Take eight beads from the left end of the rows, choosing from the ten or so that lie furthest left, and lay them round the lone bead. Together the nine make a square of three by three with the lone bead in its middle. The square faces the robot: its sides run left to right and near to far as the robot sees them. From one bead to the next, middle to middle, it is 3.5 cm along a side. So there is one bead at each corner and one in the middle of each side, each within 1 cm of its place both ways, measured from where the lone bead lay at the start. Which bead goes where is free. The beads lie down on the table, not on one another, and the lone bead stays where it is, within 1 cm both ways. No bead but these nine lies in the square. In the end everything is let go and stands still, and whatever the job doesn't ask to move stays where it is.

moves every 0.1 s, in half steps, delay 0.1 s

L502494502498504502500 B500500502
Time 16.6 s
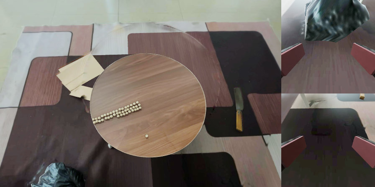C560 R604752217496569573600501505092e616712086 L395756193495565576600503504092e396714059 E500532

L504488504496508506500
L504476506494518508500
L506466508493524512500
L505454510491532516500
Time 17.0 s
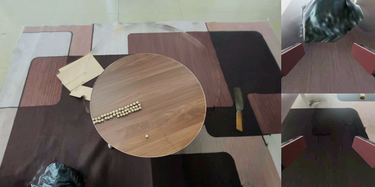C560 R604753217496569573600501505092e616712086 L396752194500568574599508493092e387712063 E500532

L509446513487538517500
L511432517485542521500
L513424521485546523500
L511418523483550523500
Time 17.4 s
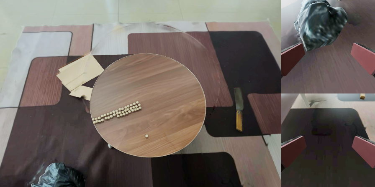C560 R604753217496569573600501505092e616712086 L400738196513576563590518460092e367701078 E500532

L511414521482554525500
L511412523482556527500
L511412523480556527500
L511410523480556527500
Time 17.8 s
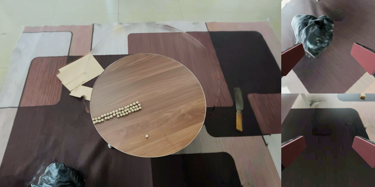C560 R604753217496569573600501505092e616712086 L404721200521588543559523423092e353681103 E500532

L511410523482558525500
L511410523482556525500
L511408523482552525500
L513410523485550523500
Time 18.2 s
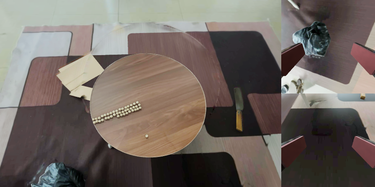C560 R604753217496569573600501505092e616712086 L406703203518596521516518403092e354658125 E500532

L513412521485548521500
L511422519487542519500
L509432517489538519500
L507444512489532515500
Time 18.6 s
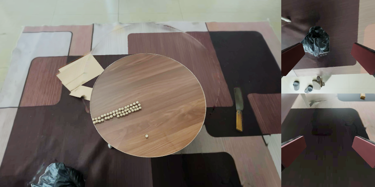C560 R604753217496569573600501505092e616712086 L409687207508600506480507402092e364641140 E500532

L505454510491526513500
L502466508495516510500e541480523
L502476506498510506500e533496514
L500488504498504504500
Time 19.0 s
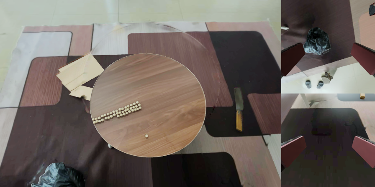C560 R604753217496569573600501505092e616712086 L411680208502600500465501406092e372634145 E500532

L496496502
L494498502
L494498502
L494498500
L496498500
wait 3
B505498500
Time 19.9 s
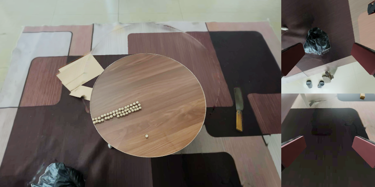C560 R604753217496569573600501505092e616712086 L411680209501600500465500406092e374634147 E500532

B509497500
B514495500
B517494500
B518493500
B519493500
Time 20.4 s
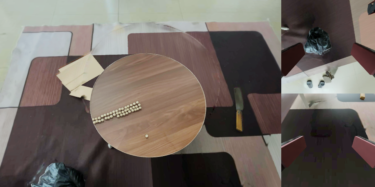C560 R605753220496569573600501505092e617712089 L412680212501600500465500406092e375634150 E500532

B519493500
B519493500
B518493500
B518493500
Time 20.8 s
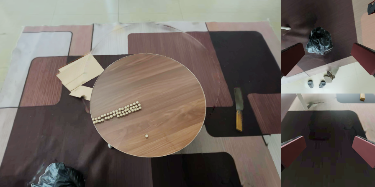C560 R606753225496569573600501505092e618712094 L413680217501600500465500406092e376634155 E500532

B518493500
B518493500
B518493500
B518493500
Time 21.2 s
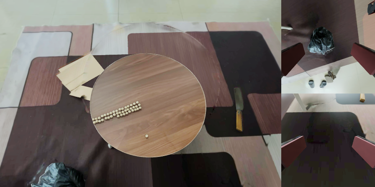C560 R608753230496569573600501505092e620712098 L415680221501600500465500406092e377634159 E500532

B518493500
B518494500
B519494500
B519494500
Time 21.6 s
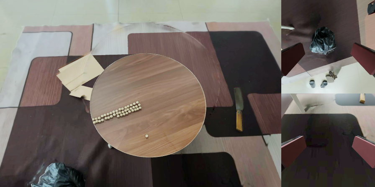C560 R609753234496569573600501505092e621712103 L416680226501600500465500406092e379634164 E500532

B519493500
B518493500
B518493500
B518493500
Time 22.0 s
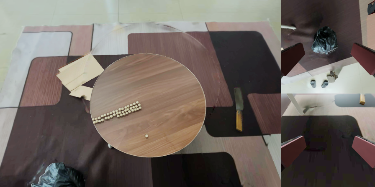C560 R610753239496569573600501505092e622712108 L417680231501600500465500406092e380634169 E500532

B518493500
B518493500
B518493500
B519493500
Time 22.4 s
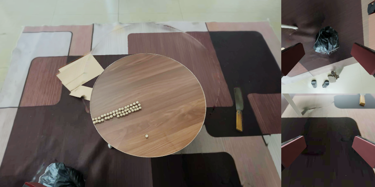C560 R612753244496569573600501505092e624712113 L419680236501600500465500406092e382634174 E500532

B519493500
B519493500
B518493500
B518493500
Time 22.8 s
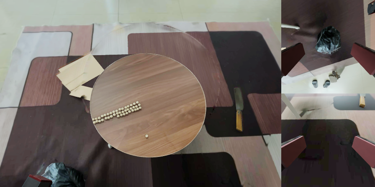C560 R613753249496569573600501505092e625712118 L420680241501600500465500406092e383634179 E500532

B518493500
B518493500
B518494500
B518494500
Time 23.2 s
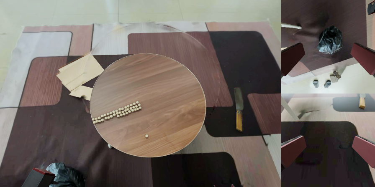C560 R615753254496569573600501505092e627712123 L422680246501600500465500406092e385634184 E500532

B518494500
B519493500
B519493500
B519493500
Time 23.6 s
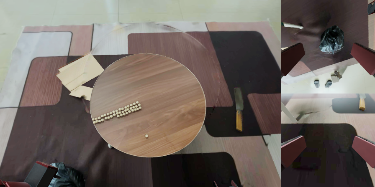C560 R616753258496569573600501505092e628712127 L423680250501600500465500406092e386634188 E500532

B518493500
B518493500
B518493500
B518493500
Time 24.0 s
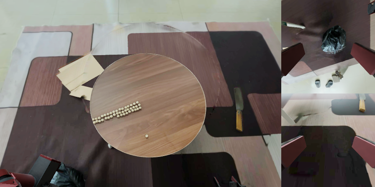C560 R617753263496569573600501505092e629712132 L424680255501600500465500406092e387634193 E500532

B518493500
B518493500
B518493500
B519493500
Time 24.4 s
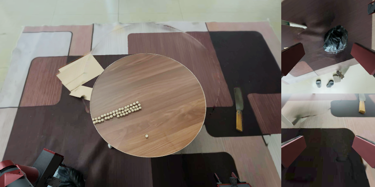C560 R619753268496569573600501505092e631712137 L426680260501600500465500406092e389634198 E500532

B519493500
B519493500
B518493500
B518494500
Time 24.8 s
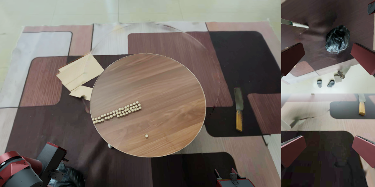C560 R620753273496569573600501505092e632712142 L427680265501600500465500406092e390634202 E500532

B518494500
B518494500
B518493500
B518493500
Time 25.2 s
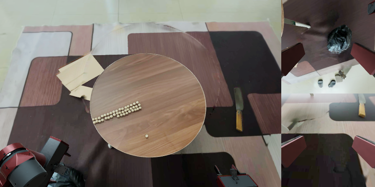C560 R622753278496569573600501505092e633712147 L429680270501600500465500406092e391634208 E500532

B519493500
B519493500
B519493500
B518493500
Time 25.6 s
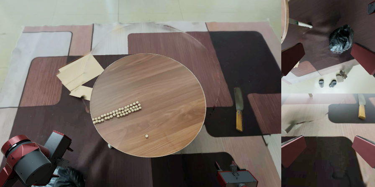C560 R623753283496569573600501505092e635712152 L430680275501600500465500406092e393634212 E500532

B518493500
B518493500
B518493500
B518493500
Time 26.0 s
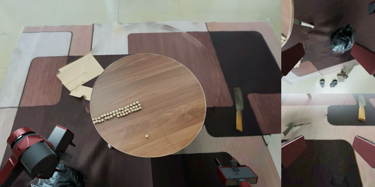C560 R624753287496569573600501505092e636712156 L431680279501600500465500406092e394634217 E500532

B518493500
B518493500
B519493500
B519494500
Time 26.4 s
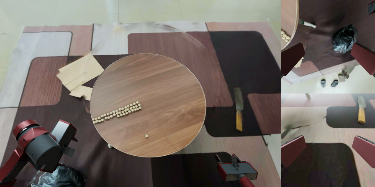C560 R626753292496569573600501505092e638712161 L433680284501600500465500406092e395634221 E500532

B519494500
B518493500
B518493500
B518493500
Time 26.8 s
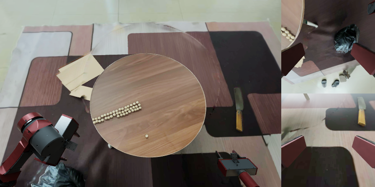C560 R627753297496569573600501505092e639712166 L434680289501600500465500406092e397634226 E500532

B518493500
B518493500
B518493500
B519493500
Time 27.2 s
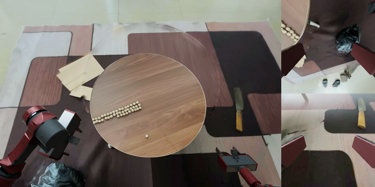C560 R628753302496569573600501505092e640712170 L435680293501600500465500406092e398634231 E500532

B519493500
B519493500
B518493500
B518494500
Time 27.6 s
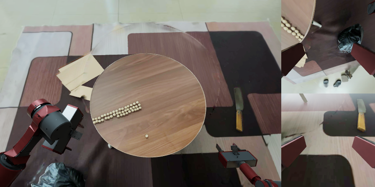C560 R630753307496569573600501505092e642712176 L437680299501600500465500406092e400634237 E500532

B518494500
B518494500
B518493500
B518493500
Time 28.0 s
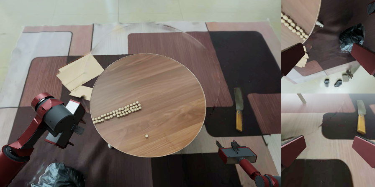C560 R631753312496569573600501505092e643712181 L438680304501600500465500406092e401634241 E500532

B518493500
B519493500
B519493500
B519493500
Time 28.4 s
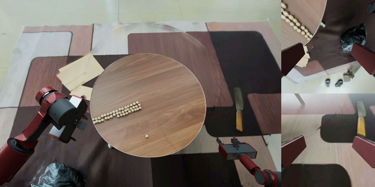C560 R633753317496569573600501505092e645712185 L440680308501600500465500406092e403634246 E500532

B518493500
B518493500
B518493500
B518493500
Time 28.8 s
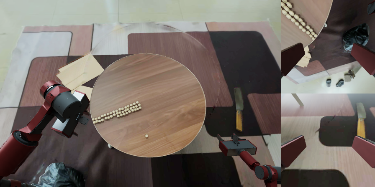C560 R634753321496569573600501505092e646712190 L441680313501600500465500406092e404634251 E500532

B518493500
B518493500
B518493500
B519494500
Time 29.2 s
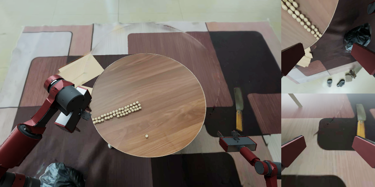C560 R636753326496569573600501505092e647712195 L443680318501600500465500406092e405634256 E500532

B519494500
B519494500
B514495500
B509496500
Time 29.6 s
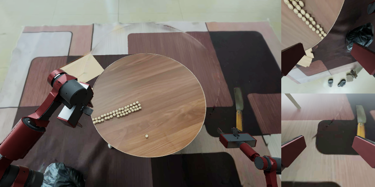C560 R637753331496569573600501505092e648712199 L444680323501600500465500406092e406634260 E500532

hold
hold
hold
hold
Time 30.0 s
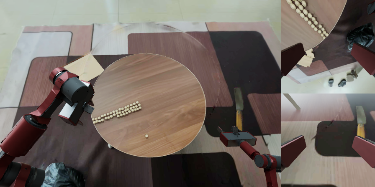C560 R637753332496569573600501505092e649712201 L444680324501600500465500406092e407634261 E500532

L496512506500500500460
L491522510500502500460
L485544515500502500460
L481562523500500500464e510538495
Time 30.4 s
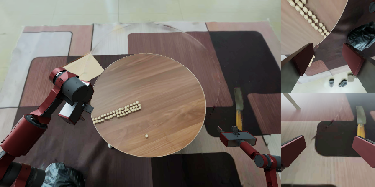C560 R637753332496569573600501505092e649712201 L443684326501600500464501407035e407636261 E500532

L483566521500500500485e516542495
L489564517
L498548508
L508534500
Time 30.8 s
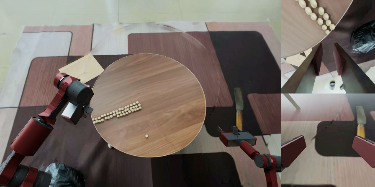C560 R637753332496569573600501505092e649712201 L439696330501600500465501406021e409642260 E500532

L508524498
L506518496
L504508498
Le506510498
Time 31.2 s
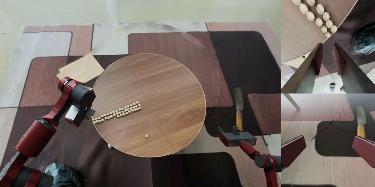C560 R637753332496569573600501505092e649712201 L441701329501600500465500406021e410645260 E500532

Le506508498
hold
hold
hold
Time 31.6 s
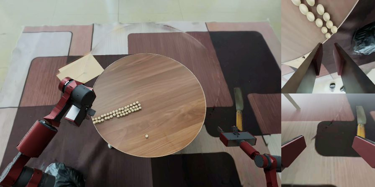C560 R637753332496569573600501505092e649712201 L441701329501600500465500406021e411646259 E500532

L502508498
L506514496
L508518496
L508520496
L508518496
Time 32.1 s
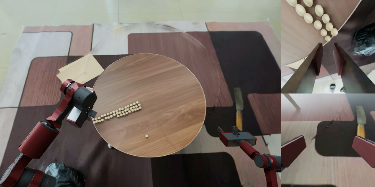C560 R637753332496569573600501505092e649712201 L442704329501600500465501407021e411648259 E500532

L506516496
L506512498
L504508500
hold
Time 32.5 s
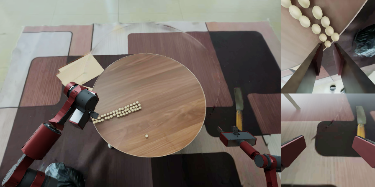C560 R637753332496569573600501505092e649712201 L444707328501600500464501407021e412650259 E500532

hold
hold
hold
L500500500500500500486
L500500500500500500486
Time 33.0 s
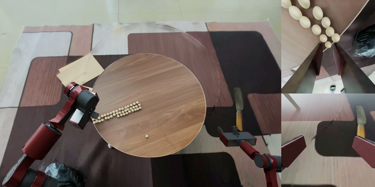C560 R637753332496569573600501505092e649712201 L444707328501600500464501407015e412650259 E500532

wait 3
L498494500
L496490500
L492482504
L490476503
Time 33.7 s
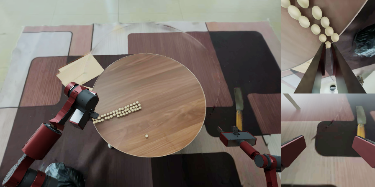C560 R637753332496569573600501505092e649712201 L443706328501600500464500407009e412649259 E500532

L492476504
L492480504
L496490502
hold
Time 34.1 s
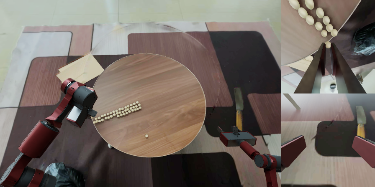C560 R637753332496569573600501505092e649712201 L442702329501600500464501407009e411647259 E500532

hold
hold
L510490499500500500495
L518480497500500500495
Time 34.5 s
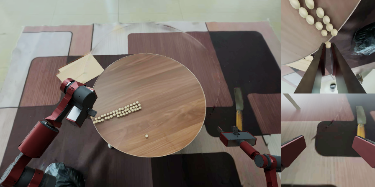C560 R637753332496569573600501505092e649712201 L442701329500600500464500407008e412646260 E500532

L543472493500494500495
L565466488500490500507
L591474484500484498500
L609484481500478498500
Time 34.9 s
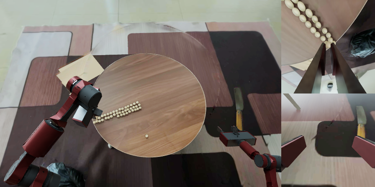C560 R637753332496569573600501505092e649712201 L455695326501600500474500404009e419646262 E500532

L620494477500476500500e590524510
L622500478500474500500e598526506
L624500478500474500500
L622498478500476500500
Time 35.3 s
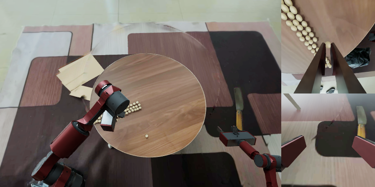C560 R637753332496569573600501505092e649712201 L481694321501600500494500400009e437649263 E500532

L618502477500484500500
L616506477500488500500
L591520482500494500500
L567532486
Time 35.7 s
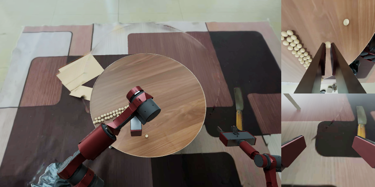C560 R637753332496569573600501505092e649712201 L502695317501600500504500400009e452650263 E500532

L532536494
L506536498
L500520500e506518492
L500504500
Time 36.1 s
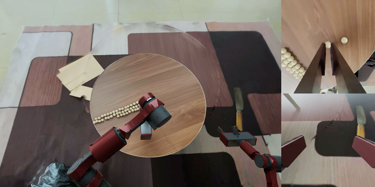C560 R637753332496569573600501505092e649712201 L508702316501600500504500400009e458652262 E500532

hold
hold
hold
L504506496
L506510494
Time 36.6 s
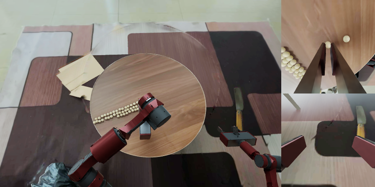C560 R637753332496569573600501505092e649712201 L509703316501600500504500400009e458653261 E500532

L506514494
L506518494
L504516496
L502514500
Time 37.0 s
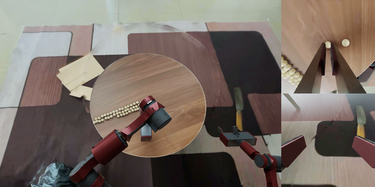C560 R637753332496569573600501505092e649712201 L510706315501600500504500400009e459655260 E500532

L500510500
L500506500
hold
hold
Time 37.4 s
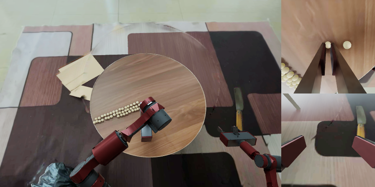C560 R637753332496569573600501505092e649712201 L510707315501600500504500400009e459656260 E500532

hold
hold
L500500500500500500514
L500500500500500500512
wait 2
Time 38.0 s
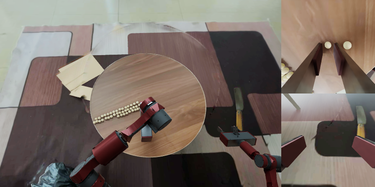C560 R637753332496569573600501505092e649712201 L510707315501600500504500400021e459656260 E500532

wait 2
L500484500
L500468500
L480448501500496498500
L462434502500494498500
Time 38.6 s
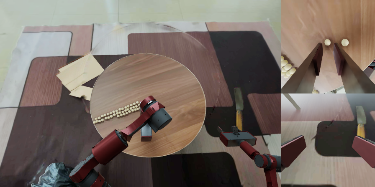C560 R637753332496569573600501505092e649712201 L510701314502600500504500400021e456655261 E500532

L419452507500488500500
L385472509500482500500
L371488511500478502500
L369498510500476502500
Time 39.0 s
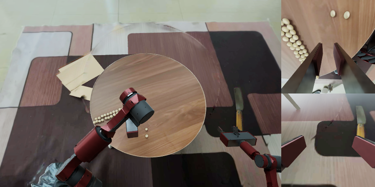C560 R637753332496569573600501505092e649712201 L488693317501600500516500401021e444654262 E500532

L367500508500474500500
L367500508500474500500
L371502508500476500500
L373502509500478500500
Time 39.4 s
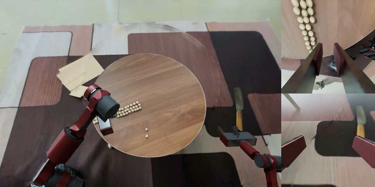C560 R637753332496569573600501505092e649712201 L460693319501600501535500406021e426657259 E500532

L397512508498484500500
L421522509500490500500
L463530508
L500536508e510518495
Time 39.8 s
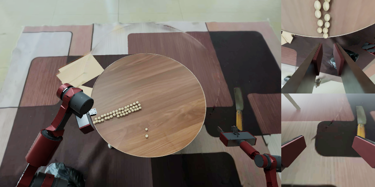C560 R637753332496569573600501505092e649712201 L443697320501600501543500410021e416658256 E500532

L508530504e516514497
L508520503
L504508502
hold
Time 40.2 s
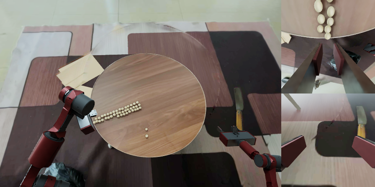C560 R637753332496569573600501505092e649712201 L443702321502600501543500410021e417661255 E500532

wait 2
L502506502
L506512504
L510514505
L510516505
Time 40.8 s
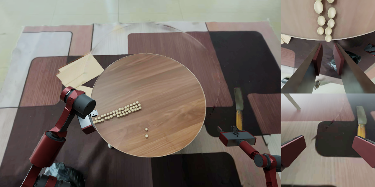C560 R637753332496569573600501505092e649712201 L444704322502600501544500410021e418661255 E500532

L508516502
L506512502
L504508502
L504506500
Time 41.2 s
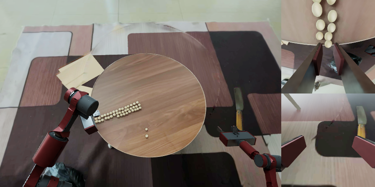C560 R637753332496569573600501505092e649712201 L446707323502600501544500410021e419662255 E500532

L502504500
hold
hold
hold
L500500500500500500487
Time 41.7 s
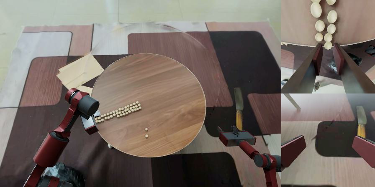C560 R637753332496569573600501505092e649712201 L446707323502600501544500410021e419662254 E500532

L500500500500500500487
hold
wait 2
L498494498
L496490498
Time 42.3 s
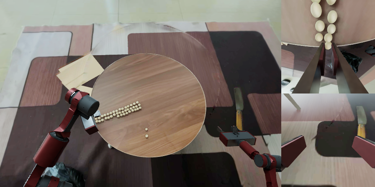C560 R637753332496569573600501505092e649712201 L446707322501600501543500410010e419662255 E500532

L492482498
L490476495
L492478496
L492482498
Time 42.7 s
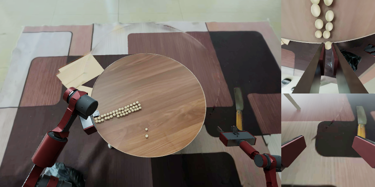C560 R637753332496569573600501505092e649712201 L445704321501600500543500410010e418661255 E500532

L496488500
L498496500
hold
hold
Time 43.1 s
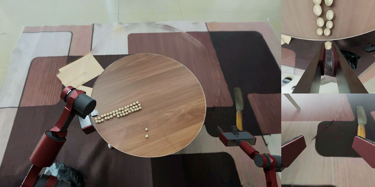C560 R637753332496569573600501505092e649712201 L444702321501600501543500410010e418661255 E500532

hold
L510490499500500500495
L520480499500500500507
L542472499500504500500
L564466496500508500500
L591474494500514500500
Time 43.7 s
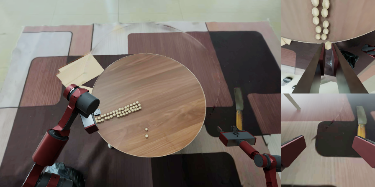C560 R637753332496569573600501505092e649712201 L452697321501600500541500409010e424659257 E500532

L611484493500518500500
L619492491500522500500
L621498492500524500500
L621498492500524500500
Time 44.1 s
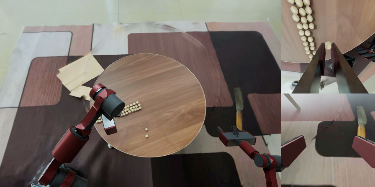C560 R637753332496569573600501505092e649712201 L477695319501600500526499403010e438656261 E500532

L621498492500524500500
L621500492500522500500
L621498490500520500500
L613510491500516500500
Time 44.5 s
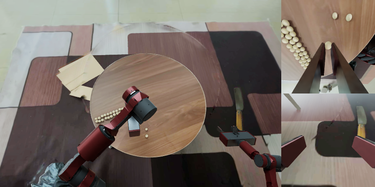C560 R637753332496569573600501505092e649712201 L499695317501600499511499401010e453652262 E500532

L605524493500512500500
L568540494
L534550496
L512544497
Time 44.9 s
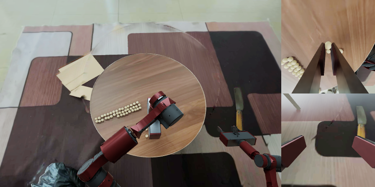C560 R637753332496569573600501505092e649712201 L518701316501600500504500400010e467649261 E500532

L504532498e507522490
L500520500e504516492
L500512500
L500506500
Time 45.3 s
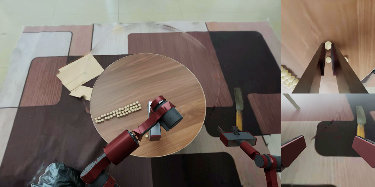C560 R637753332496569573600501505092e649712201 L519707316501600499504499400010e468652260 E500532

hold
hold
hold
L500500500500500500514
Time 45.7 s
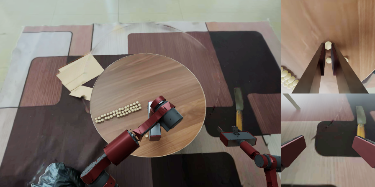C560 R637753332496569573600501505092e649712201 L519707316501600500504500400010e468652259 E500532

L500500500500500500510
hold
hold
hold
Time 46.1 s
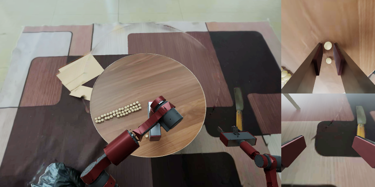C560 R637753332496569573600501505092e649712201 L519708316501600500504500400021e468652260 E500532

L500486500
L500472500
L486450503
L470434506500504500500
L431448516500512498500
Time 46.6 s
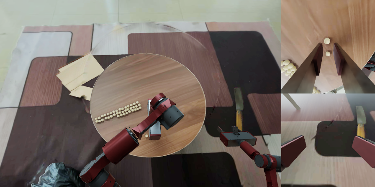C560 R637753332496569573600501505092e649712201 L517698316501600499502499400021e464650261 E500532

L396468524500518498500
L380486527502522500500
L376496527502524502500
L374498527500526502500
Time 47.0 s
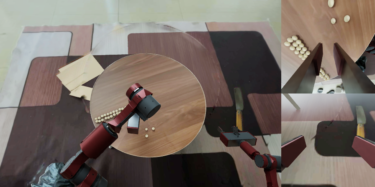C560 R637753332496569573600501505092e649712201 L496694321501600500487500401021e451649264 E500532

L376498527500528500500
L376500527500528500500e424498496
L374500527500526500500e430494494
L380500525500522500500
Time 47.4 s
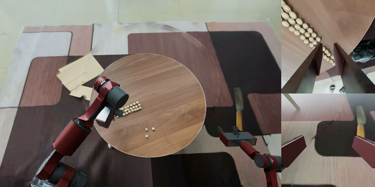C560 R637753332496569573600501505092e649712201 L466694327501600500462500408021e431648263 E500532

L384500525500520500500
L409512519500512500500
L433524510500506500500
L472530502
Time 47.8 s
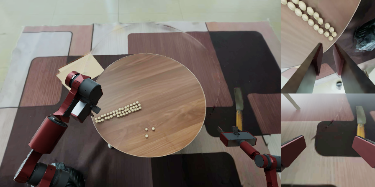C560 R637753332496569573600501505092e649712201 L447695331501600500453500412021e420647262 E500532

L500534496
L508528494
L506518494
L502508498
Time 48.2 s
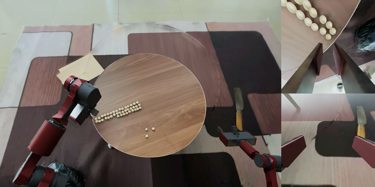C560 R637753332496569573600501505092e649712201 L445702330501600500452500412020e419650260 E500532

Le508508498
Le508506498
hold
hold
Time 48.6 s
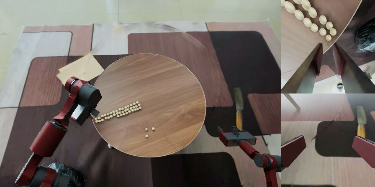C560 R637753332496569573600501505092e649712201 L445702331501600500452501412020e420651260 E500532

hold
L502504498
L504510496
L504516496
L504516496
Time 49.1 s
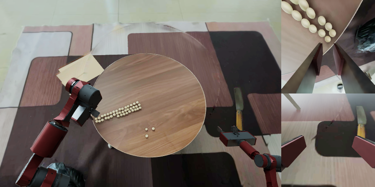C560 R637753332496569573600501505092e649712201 L446704330501600500452500412020e420652260 E500532

L504514496
L504514496
L504510498
L504506498
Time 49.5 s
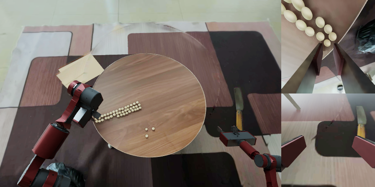C560 R637753332496569573600501505092e649712201 L447707329501600500452500412020e420654259 E500532

hold
hold
hold
hold
L500500500500500500487
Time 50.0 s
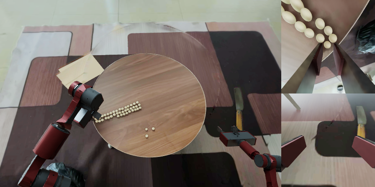C560 R637753332496569573600501505092e649712201 L447707329501600500452500412020e420654259 E500532

L500500500500500500487
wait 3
L498496502
L496490502
L494482504
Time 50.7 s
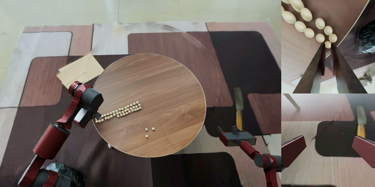C560 R637753332496569573600501505092e649712201 L447707329501600500452500412009e420654259 E500532

L490476505
L490476505
L492480503
L496490502
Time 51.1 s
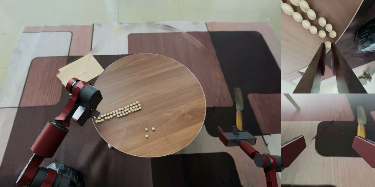C560 R637753332496569573600501505092e649712201 L446702330501600500452500412009e420652260 E500532

hold
hold
hold
L510490497500500500495
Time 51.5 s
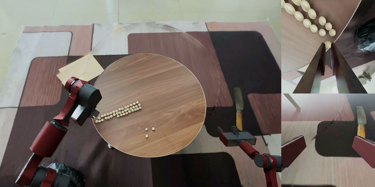C560 R637753332496569573600501505092e649712201 L445702330501600500452500412009e420651260 E500532

L518480495500500500495
L543472489500494500495
L563466480500490500507
L588474473500484500500
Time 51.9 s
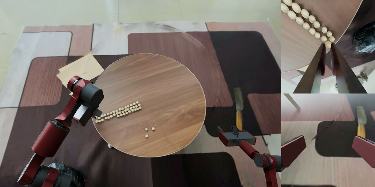C560 R637753332496569573600501505092e649712201 L453696327501600500457500410009e425651261 E500532

L608486469500476500500
L619494463500474500500
L619498463500472500500
L617500463500470500500
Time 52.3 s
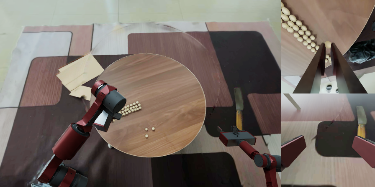C560 R637753332496569573600501505092e649712201 L477694320501600500477500403009e439654261 E500532

L617500463500470500500
L619500463500474500500
L619500463500476500500
L612512465500482498500
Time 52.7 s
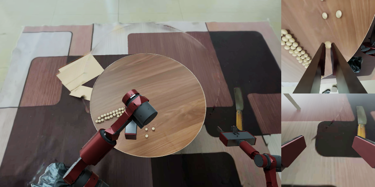C560 R637753332496569573600501505092e649712201 L503694312501600500500500400009e457657259 E500532

L606524467500488498500
L570542476
L535554488
L512546495
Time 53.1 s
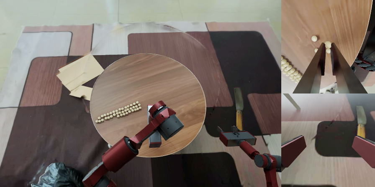C560 R637753332496569573600501505092e649712201 L518700307502600500504500400009e469659256 E500532

L504532498
L500522500
L498514500
L500506500
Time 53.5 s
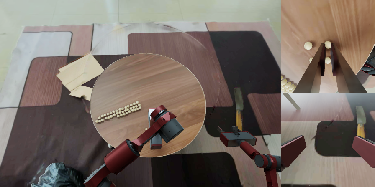C560 R637753332496569573600501505092e649712201 L520707307502600500504500400009e469662255 E500532

hold
hold
hold
L500500500500500500514
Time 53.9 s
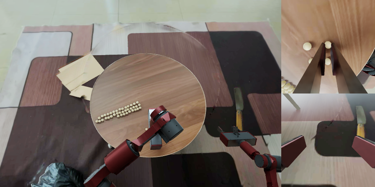C560 R637753332496569573600501505092e649712201 L520707307502600500504500400009e469663254 E500532

L500500500500500500511
hold
hold
hold
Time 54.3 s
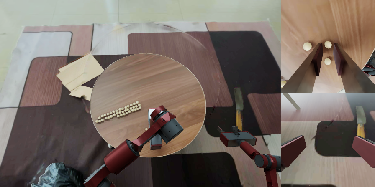C560 R637753332496569573600501505092e649712201 L520707307502600500504500400021e469662255 E500532

hold
L500486500
L498472500
L484450503
L472434506
L433448516500494500500
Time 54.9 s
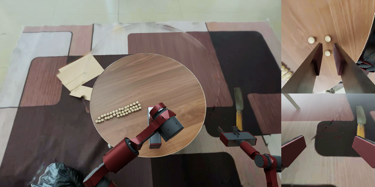C560 R637753332496569573600501505092e649712201 L517698307502600500504499400021e466660256 E500532

L399468522500492500500
L382484525500490502500
L378496527500488502500
L376500525500488500500
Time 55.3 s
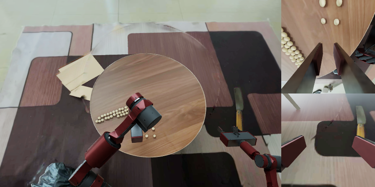C560 R637753332496569573600501505092e649712201 L496694312501600500510499401021e455659259 E500532

L376498525500486500500
L378498525500486500500
L378498525502488500500
L380502525500488500500
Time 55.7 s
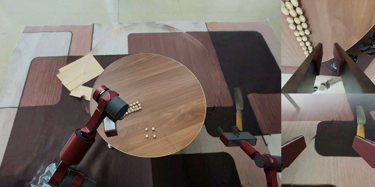C560 R637753332496569573600501505092e649712201 L466694318501600500521500402021e436660259 E500532

L384502525500490500500
L413512521500494500500
L437524518500496500500
L473530510
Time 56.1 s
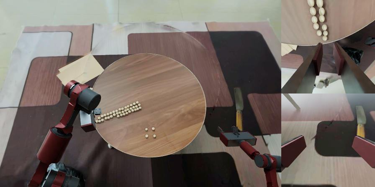C560 R637753332496569573600501505092e649712201 L448695323501600500526500403021e425659258 E500532

L504532506
L508528502
L508518500
L504508500
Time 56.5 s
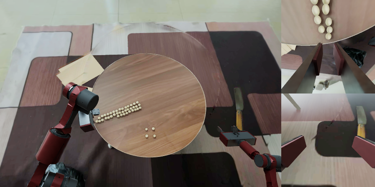C560 R637753332496569573600501505092e649712201 L446701324501600501527500404021e424660257 E500532

hold
hold
hold
L504506500
L506512500
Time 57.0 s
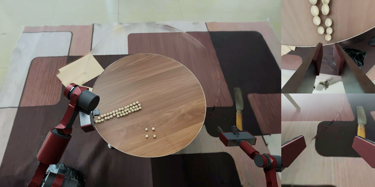C560 R637753332496569573600501505092e649712201 L446702324501600500527500404021e424661256 E500532

L506516500
L508518502
L506516502
L506514500
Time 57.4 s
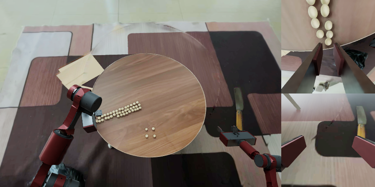C560 R637753332496569573600501505092e649712201 L448706324501600500527500404021e425662256 E500532

L504510500
L504508500
L502504500
hold
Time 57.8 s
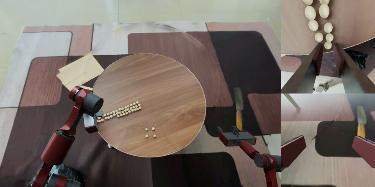C560 R637753332496569573600501505092e649712201 L449707324501600500526500404021e425663256 E500532

hold
hold
L500500500500500500487
L500500500500500500487
hold
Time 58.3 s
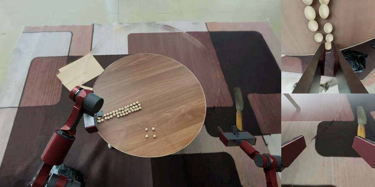C560 R637753332496569573600501505092e649712201 L449707324501600500526500404010e426663256 E500532

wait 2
L498494500
L496490500
L492482500
L490476497
L492476498
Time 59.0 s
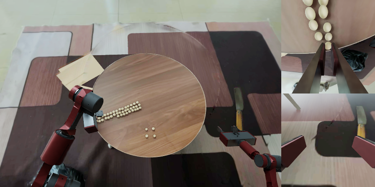C560 R637753332496569573600501505092e649712201 L448705324501600500526500403010e425662256 E500532

L492480498
L496490500
hold
hold
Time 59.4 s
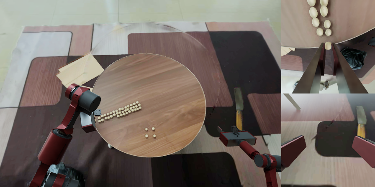C560 R637753332496569573600501505092e649712201 L447702324501600500526500403010e425661256 E500532

hold
L508490497500500500495
L518480493500500500507
L541472487
L561466480500504500500
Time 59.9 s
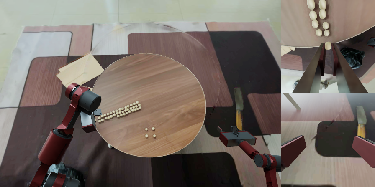C560 R637753332496569573600501505092e649712201 L450698322501600500527500404010e428661257 E500532

L588476471500510500500
L606486465500510500500
L615494461500512500500
L617500459500514500500
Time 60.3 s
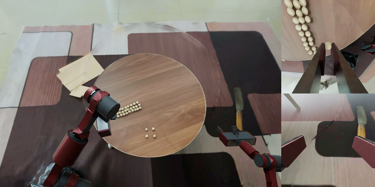C560 R637753332496569573600501505092e649712201 L472694315501600500520500402010e439662258 E500532

L615500459500514500500
L615500461500514500500
L617500461500514500500
L617500459500512500500
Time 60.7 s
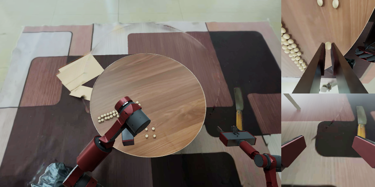C560 R637753332496569573600501505092e649712201 L494694307501600500511500401010e453664256 E500532

L609512463500508500500
L602524464500506500500
L568542476
L535554488
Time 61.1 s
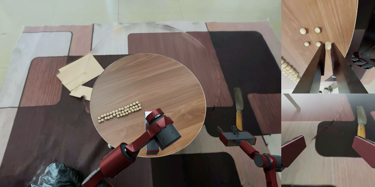C560 R637753332496569573600501505092e649712201 L519699299501600500504500400010e468665253 E500532

L512546495
L502532498
L500522500
L500514500
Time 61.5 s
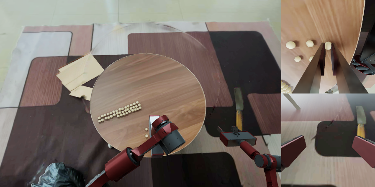C560 R637753332496569573600501505092e649712201 L520706298501600500504500400010e469668251 E500532

L498506500
hold
hold
hold
L500500500500500500514
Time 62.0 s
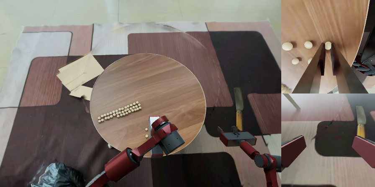C560 R637753332496569573600501505092e649712201 L520707298501600500504500400010e469669251 E500532

L500500500500500500511
hold
hold
hold
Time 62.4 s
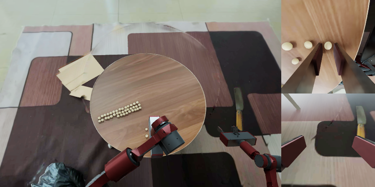C560 R637753332496569573600501505092e649712201 L520707298501600500504500400021e469668251 E500532

hold
L500484500
L500468500
L482448505500494500500
L463432510500486500500
L422448523500472500500
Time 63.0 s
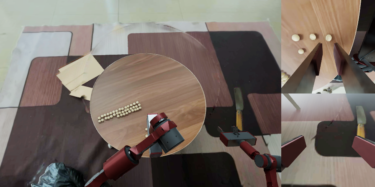C560 R637753332496569573600501505092e649712201 L516698299501600500509500400021e467666253 E500532

L390470533500458500500
L376488537500446500500
L372498535500440500500
L372498535500438500500
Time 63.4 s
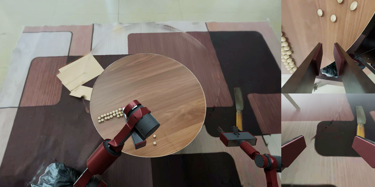C560 R637753332496569573600501505092e649712201 L491694307501600500546499411021e456666255 E500532

L374498535500438500500
L374500537500444500500
L374500537500450500500
L394510534502462500500
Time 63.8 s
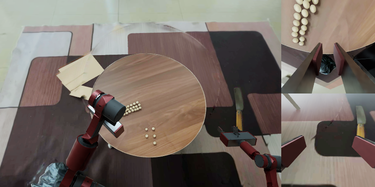C560 R637753332496569573600501505092e649712201 L463694315501600500580499439021e444667255 E500532

L416520533502476500500
L456530525500488500500
L491534517
L503528512
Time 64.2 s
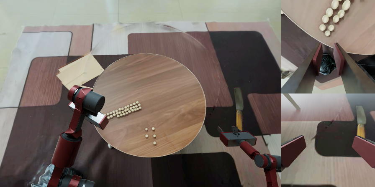C560 R637753332496569573600501505092e649712201 L451699320501600501586500450021e437666255 E500532

L504520506
L502508502
hold
hold
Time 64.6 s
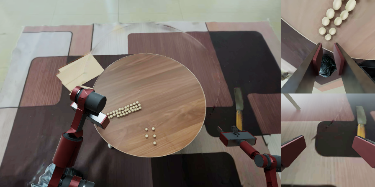C560 R637753332496569573600501505092e649712201 L452702321501600501586499450021e437667255 E500532

hold
L502506502
L504512506
L504514506
L504516506
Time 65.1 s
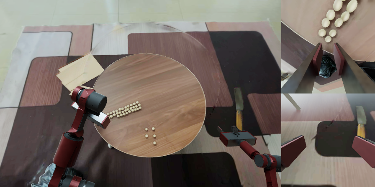C560 R637753332496569573600501505092e649712201 L452704322501600501586499450021e437667255 E500532

L504514506
L504512504
L502508502
L502506502
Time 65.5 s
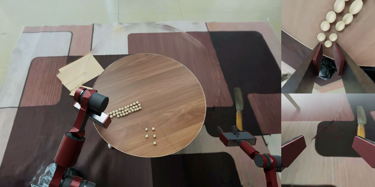C560 R637753332496569573600501505092e649712201 L453707323501600501586499450021e438667255 E500532

L500504502
hold
hold
hold
L500500500500500500486
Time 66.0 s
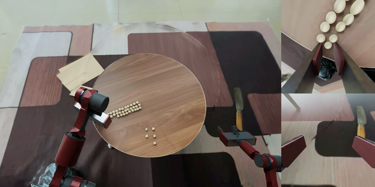C560 R637753332496569573600501505092e649712201 L453707323501600501586499450021e438668254 E500532

L500500500500500500486
hold
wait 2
L500494498
L498490496
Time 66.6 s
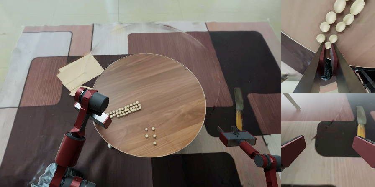C560 R637753332496569573600501505092e649712201 L453707323501600501586499449009e438668255 E500532

L496482494
L495476492
L495478492
L496480494
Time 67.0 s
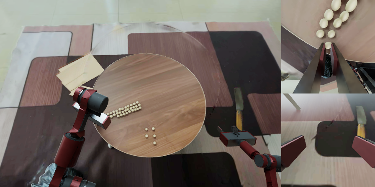C560 R637753332496569573600501505092e649712201 L453703321501600501586499449009e438667255 E500532

L498490496
hold
hold
hold
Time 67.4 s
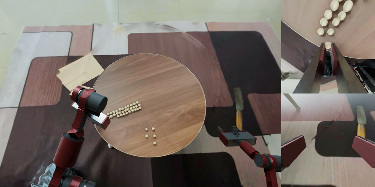C560 R637753332496569573600501505092e649712201 L453702321501600501586500449009e438667255 E500532

L510488497500500500495
L520478493500500500495
L539472484500514500495
L559468478500528500507
L582478469500542500500
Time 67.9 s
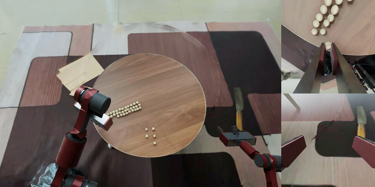C560 R637753332496569573600501505092e649712201 L458697318501600500582499443009e441666255 E500532

L599486462500554500500
L605494458500562500500
L605500458500566500500
L605500458500564500500
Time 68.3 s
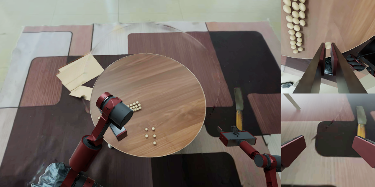C560 R637753332496569573600501505092e649712201 L479694310501600501551500414009e449667255 E500532

L607500459500562500500
L603510460500550500500
L599518460500538500500
L574536471498520500500
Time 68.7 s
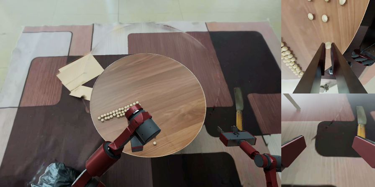C560 R637753332496569573600501505092e649712201 L504696301501600501508500400009e459668253 E500532

L547554481500506500500
L521550491
L504538496
L498524498
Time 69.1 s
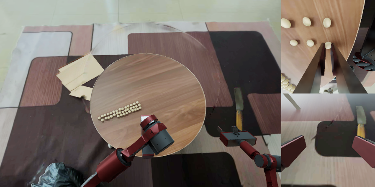C560 R637753332496569573600501505092e649712201 L511705298502600500504500400009e464671250 E500532

L498516500
L500508500
hold
hold
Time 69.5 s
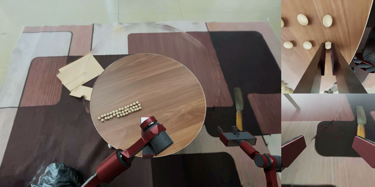C560 R637753332496569573600501505092e649712201 L511707298501600500504500400009e463673250 E500532

hold
L500500500500500500514
L500500500500500500511
hold
hold
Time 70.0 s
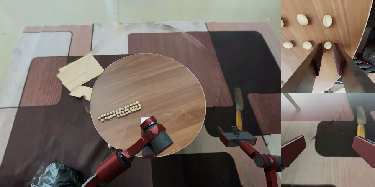C560 R637753332496569573600501505092e649712201 L511707298501600500504500400021e463672250 E500532

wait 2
L500484500
L500468500
L483448509
L465432518
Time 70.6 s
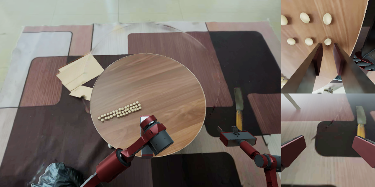C560 R637753332496569573600501505092e649712201 L509702298501600500505500400021e461670252 E500532

L426448538500498500500
L395470552500496500500
L381488555500494500500
L378496557500494500500
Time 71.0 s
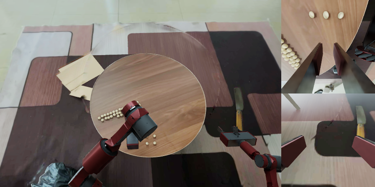C560 R637753332496569573600501505092e649712201 L490694308501600500506500400021e451664257 E500532

L378498557500492500500
L379496555500492500500
L381496555
L383498555500494500500
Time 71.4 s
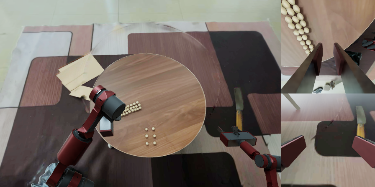C560 R637753332496569573600501505092e649712201 L464694320501600500510499400021e435659259 E500532

L405510547
L428520540
L467528524
L499534510
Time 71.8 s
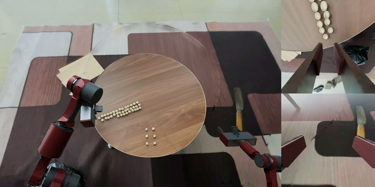C560 R637753332496569573600501505092e649712201 L448697328501600500512500401021e427655260 E500532

L508526504
L508518500
L504510500
hold
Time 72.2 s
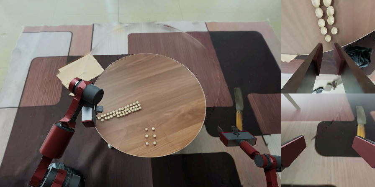C560 R637753332496569573600501505092e649712201 L449702329501600500513500401021e427656260 E500532

hold
hold
L502506500
L504510500
L504514500
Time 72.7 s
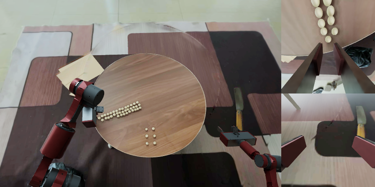C560 R637753332496569573600501505092e649712201 L449703329501600500513500401021e427656259 E500532

L506518500
L506516500
L506514500
L504510500
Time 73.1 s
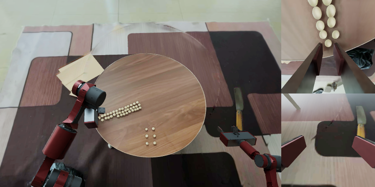C560 R637753332496569573600501505092e649712201 L451706329501600500513500401021e428658259 E500532

L502506500
hold
hold
hold
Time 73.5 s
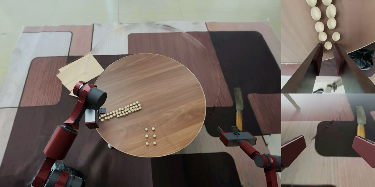C560 R637753332496569573600501505092e649712201 L451707329501600500513500401021e428658259 E500532

hold
L500500500500500500487
L500500500500500500487
hold
hold
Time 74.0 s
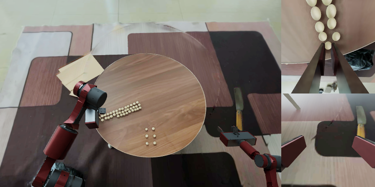C560 R637753332496569573600501505092e649712201 L451707329501600500513500401010e428658259 E500532

hold
L498494500
L496490500
L494482498
L490476497
L490478499
L490480499
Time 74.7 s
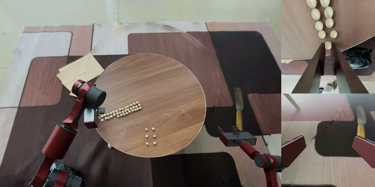C560 R637753332496569573600501505092e649712201 L450703328501600500512499401010e428657259 E500532

L496488500
hold
hold
hold
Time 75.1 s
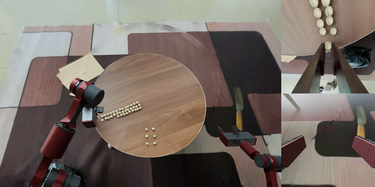C560 R637753332496569573600501505092e649712201 L449702328501600500512500401010e427656260 E500532

L508490496500500500495
L515482491500500500507
L535474478
L554468469
L579476457500504500500
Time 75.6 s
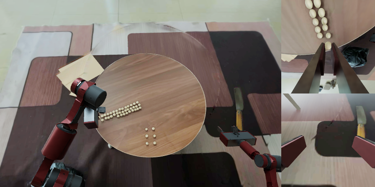C560 R637753332496569573600501505092e649712201 L456696324501600500513500401011e431658259 E500532

L595486446500506500500
L602496440500508500500
L604500440500508500500
L602502440500506500500
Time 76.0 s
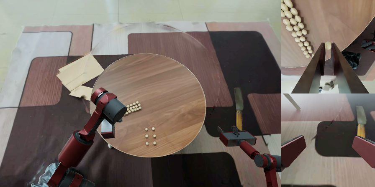C560 R637753332496569573600501505092e649712201 L477694312501600500508500400011e442663257 E500532

L604504440500506500500
L598516444
L589528447500504500500
L556544465
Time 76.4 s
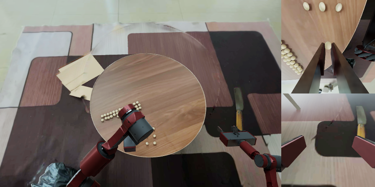C560 R637753332496569573600501505092e649712201 L496696301501600500506500400011e454669254 E500532

L527554484
L510544493
L502532498
L498520500
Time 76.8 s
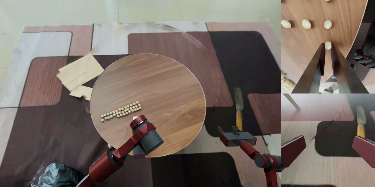C560 R637753332496569573600501505092e649712201 L503706297501600500504500400011e458674250 E500532

L498512500
L500506500
hold
hold
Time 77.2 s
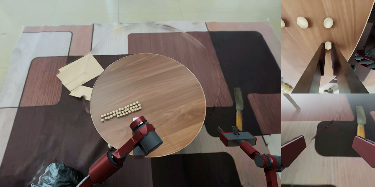C560 R637753332496569573600501505092e649712201 L503707297501600500504500400011e457675249 E500532

hold
L500500500500500500514
L500500500500500500510
hold
hold
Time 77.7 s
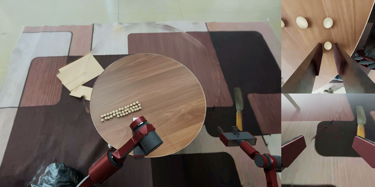C560 R637753332496569573600501505092e649712201 L503707297501600500504500400021e457675249 E500532

hold
L500486500
L500470500
L490454505500494500500
L479440511500488500500
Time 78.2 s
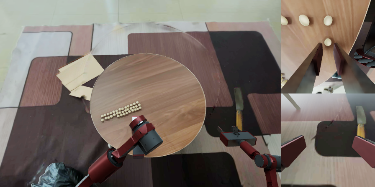C560 R637753332496569573600501505092e649712201 L501704298500600500505500400021e457674250 E500532

L453450523500472500500
L428464534500458500500
L411480541502446500500
L405492544502438500500
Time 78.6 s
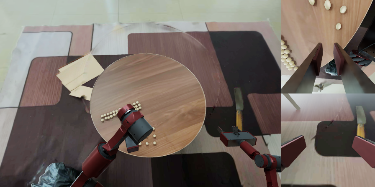C560 R637753332496569573600501505092e649712201 L488694304501600500536500407021e454669254 E500532

L403496544500438500500
L403496544500436500500
L407500543500442500500
L409502543500450500500
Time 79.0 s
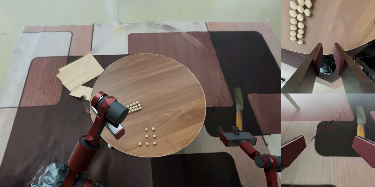C560 R637753332496569573600501505092e649712201 L467694314501600500574499433021e447667255 E500532

L430512540500464500500
L448522535500478500500
L475528525500490500500
L495532518
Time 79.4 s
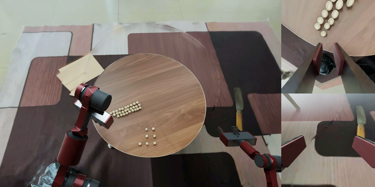C560 R637753332496569573600501505092e649712201 L456698321501600500586499448021e441665256 E500532

L503526510
L504518506
L502508502
hold
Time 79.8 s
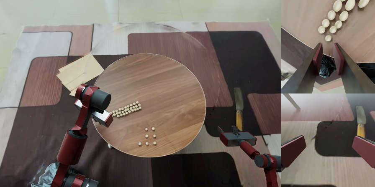C560 R637753332496569573600501505092e649712201 L455702323501600500586499450021e441665256 E500532

hold
hold
L502506502
L504510504
L504514506
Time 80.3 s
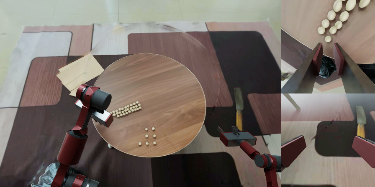C560 R637753332496569573600501505092e649712201 L456703324501600500586499450021e441665256 E500532

L504516506
L504514506
L502512504
L502508502
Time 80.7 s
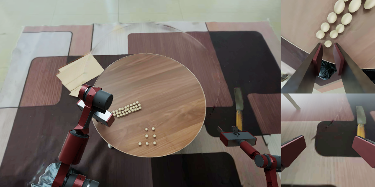C560 R637753332496569573600501505092e649712201 L456706325501600500586499450021e441666256 E500532

L502506502
hold
hold
hold
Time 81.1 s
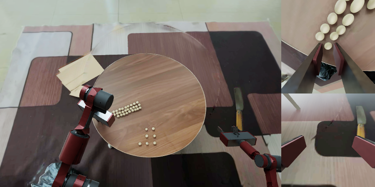C560 R637753332496569573600501505092e649712201 L457707325501600500586499450021e441666256 E500532

hold
L500500500500500500487
L500500500500500500487
hold
hold
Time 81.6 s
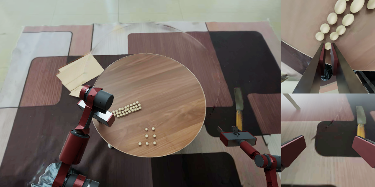C560 R637753332496569573600501505092e649712201 L457707325501600500586499449010e441666256 E500532

hold
L498494498
L498490496
L496482494
L494476492
L494478492
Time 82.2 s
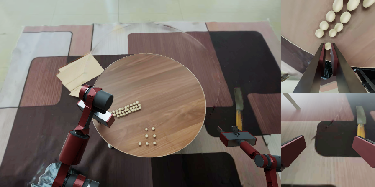C560 R637753332496569573600501505092e649712201 L456704324500600500586500449010e441666256 E500532

L496482494
L498490498
hold
hold
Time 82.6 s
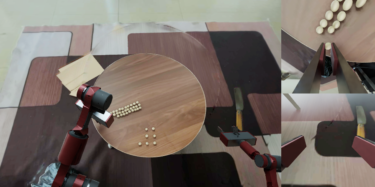C560 R637753332496569573600501505092e649712201 L456702323501600500586500449010e441665256 E500532

hold
L508490496500500500495
L518480493500500500495
L533476488500514500495
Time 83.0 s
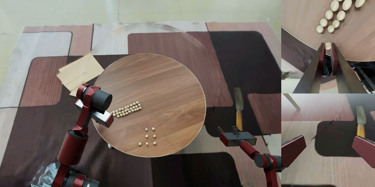C560 R637753332496569573600501505092e649712201 L457700322500600500586500449009e442665256 E500532

L543474485500528500507
L559478480500542500500
L574484474500554500500
L582492471500562498500
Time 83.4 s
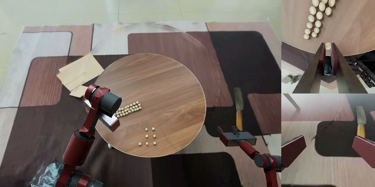C560 R637753332496569573600501505092e649712201 L469694318500600500566500425010e447664257 E500532

L586496469500566498500
L586500469500564500500
L586502469500560500500
L582510471500548500500
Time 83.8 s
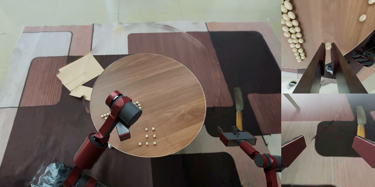C560 R637753332496569573600501505092e649712201 L488694311501600500523500403010e453664256 E500532

L576518473500538500500
L555536479500522500500
L539552486500506500500
L518548493
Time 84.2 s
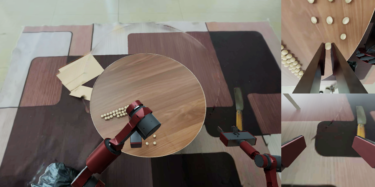C560 R637753332496569573600501505092e649712201 L501701307501600500505500400010e458666255 E500532

L504538496
L500526498
L500516500
L500508502
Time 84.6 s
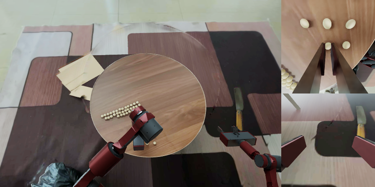C560 R637753332496569573600501505092e649712201 L502707306502600500505500400010e458670253 E500532

L498502500
hold
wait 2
L500500500500500500514
L500500500500500500511
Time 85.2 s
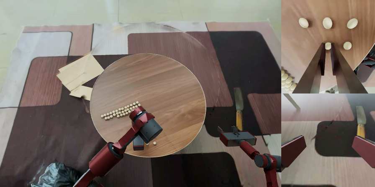C560 R637753332496569573600501505092e649712201 L502707306502600500505500400015e458670253 E500532

hold
hold
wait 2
L500484500
L500468500
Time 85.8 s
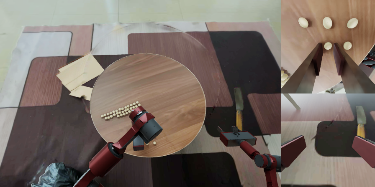C560 R637753332496569573600501505092e649712201 L502707306502600500505500400021e458669253 E500532

L483448509500498500500
L465432516500494500500
L428448534502488500500
L395470548502484500500
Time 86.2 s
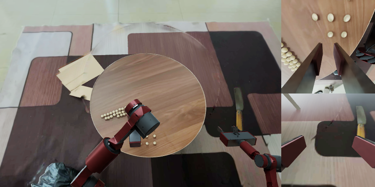C560 R637753332496569573600501505092e649712201 L496696309501600500507500400021e456665256 E500532

L381486551500480500500
L379494553500476500500
L379498553500478500500
L381498553500480500500
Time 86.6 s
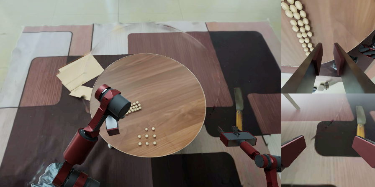C560 R637753332496569573600501505092e649712201 L468694321501600500524500403021e440659260 E500532

L403508546500484500500
L428518538500488500500
L467528524
L499534512
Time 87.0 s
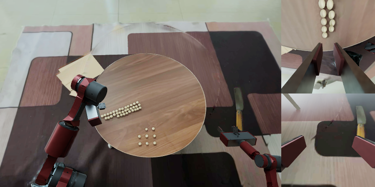C560 R637753332496569573600501505092e649712201 L452697329501600500533500406021e432655261 E500532

L508528506
L508520502
L504510500
hold
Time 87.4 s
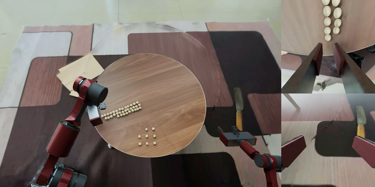C560 R637753332496569573600501505092e649712201 L453702330501600500534500406021e432656260 E500532

hold
hold
L504504502
L506510504
L506514502
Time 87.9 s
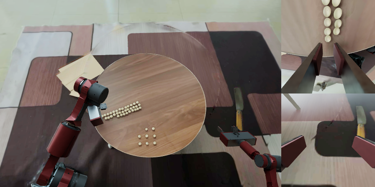C560 R637753332496569573600501505092e649712201 L453703331501600500534500406021e433656260 E500532

L506516502
L506516502
L506514502
L504510500
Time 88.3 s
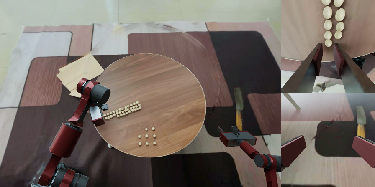C560 R637753332496569573600501505092e649712201 L454706331501600500534500406021e434657260 E500532

L504506500
hold
hold
hold
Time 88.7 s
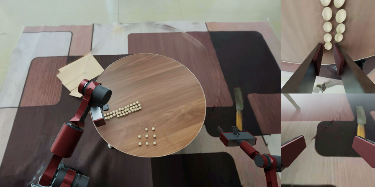C560 R637753332496569573600501505092e649712201 L455707331501600500534500406021e434658260 E500532

hold
L500500500500500500487
L500500500500500500487
hold
hold
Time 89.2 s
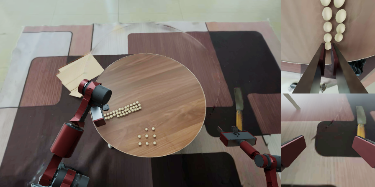C560 R637753332496569573600501505092e649712201 L455707331501600500534500406010e434657260 E500532

hold
L498494500
L496490500
L492482498
L490476495
L490478497
L492482498
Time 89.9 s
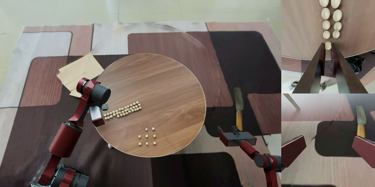C560 R637753332496569573600501505092e649712201 L454703331501600500533500406010e433657260 E500532

L496490498
hold
hold
hold
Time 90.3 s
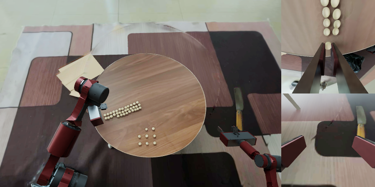C560 R637753332496569573600501505092e649712201 L453702330501600500533500406010e433656260 E500532

L510490497500502500495
L518480493500502500495
L543472487500506500495
L563468482500512500507
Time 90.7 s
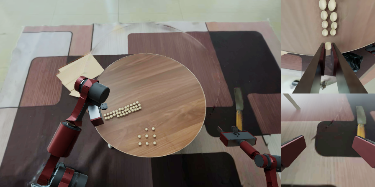C560 R637753332496569573600501505092e649712201 L457698329501600500532500405010e435656261 E500532

L590476473500518500500
L608486465500524500500
L617494463500526500500
L617500463500524500500
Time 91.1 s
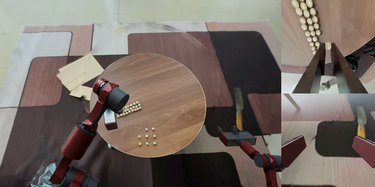C560 R637753332496569573600501505092e649712201 L478694322501600500516500401010e446656260 E500532

L608514465500520500500
L602526466500516500500
L567540478500508500500
L535554488
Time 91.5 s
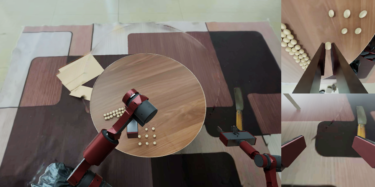C560 R637753332496569573600501505092e649712201 L498698316501600500504500400010e457659259 E500532

L512546495
L502532498
L500522500
L500514500
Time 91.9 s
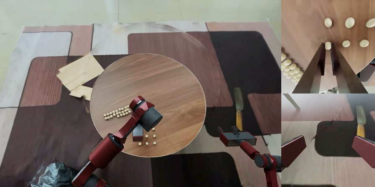C560 R637753332496569573600501505092e649712201 L502706315502600500504500400010e459663257 E500532

L500506500
hold
hold
hold
L500500500500500500514
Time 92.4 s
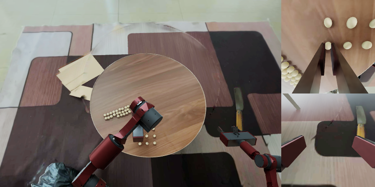C560 R637753332496569573600501505092e649712201 L502707315502600500504500400010e459663256 E500532

L500502500500500500511
hold
hold
hold
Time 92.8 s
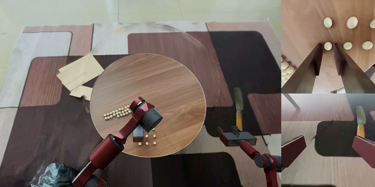C560 R637753332496569573600501505092e649712201 L502707315502600500504500400021e459663257 E500532

hold
L500486500
L500474500
L490454499500498500500
L480438499500494500500
L446444501502482500500
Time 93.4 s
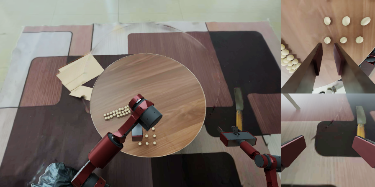C560 R637753332496569573600501505092e649712201 L499699314501600500506500400021e457661258 E500532

L412456501500474500500
L392470500500468500500
L386478499500462500500
L386482499500458500500
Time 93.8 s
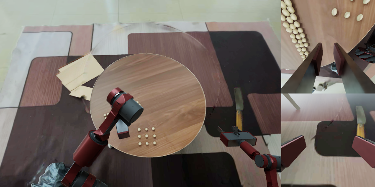C560 R637753332496569573600501505092e649712201 L478691315501600500529500404021e447661258 E500532

L388482499500458500500
L404484498500464500500
L420486499500466500500
L442490499500476500500
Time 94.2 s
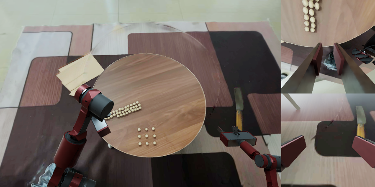C560 R637753332496569573600501505092e649712201 L457688314501600500556500417021e438663257 E500532

L460494500500484500500
L482498501500492500500
L496500500
hold
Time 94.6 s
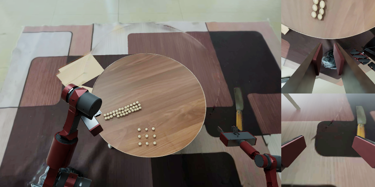C560 R637753332496569573600501505092e649712201 L452687314501600500562500421021e435663257 E500532

hold
hold
hold
hold
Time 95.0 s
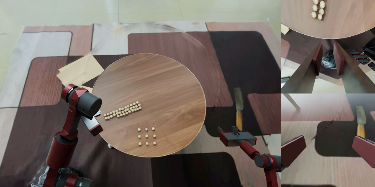C560 R637753332496569573600501505092e649712201 L452687314501600500562500421021e435663257 E500532

hold
hold
hold
hold
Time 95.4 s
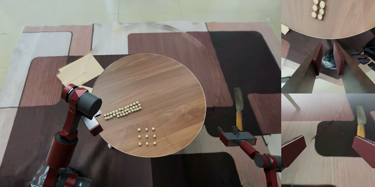C560 R637753332496569573600501505092e649712201 L452687314501600500562500421021e435663257 E500532

hold
hold
hold
hold
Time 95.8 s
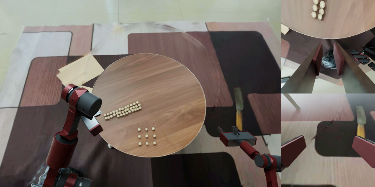C560 R637753332496569573600501505092e649712201 L452687314501600500562500421021e435663257 E500532

done
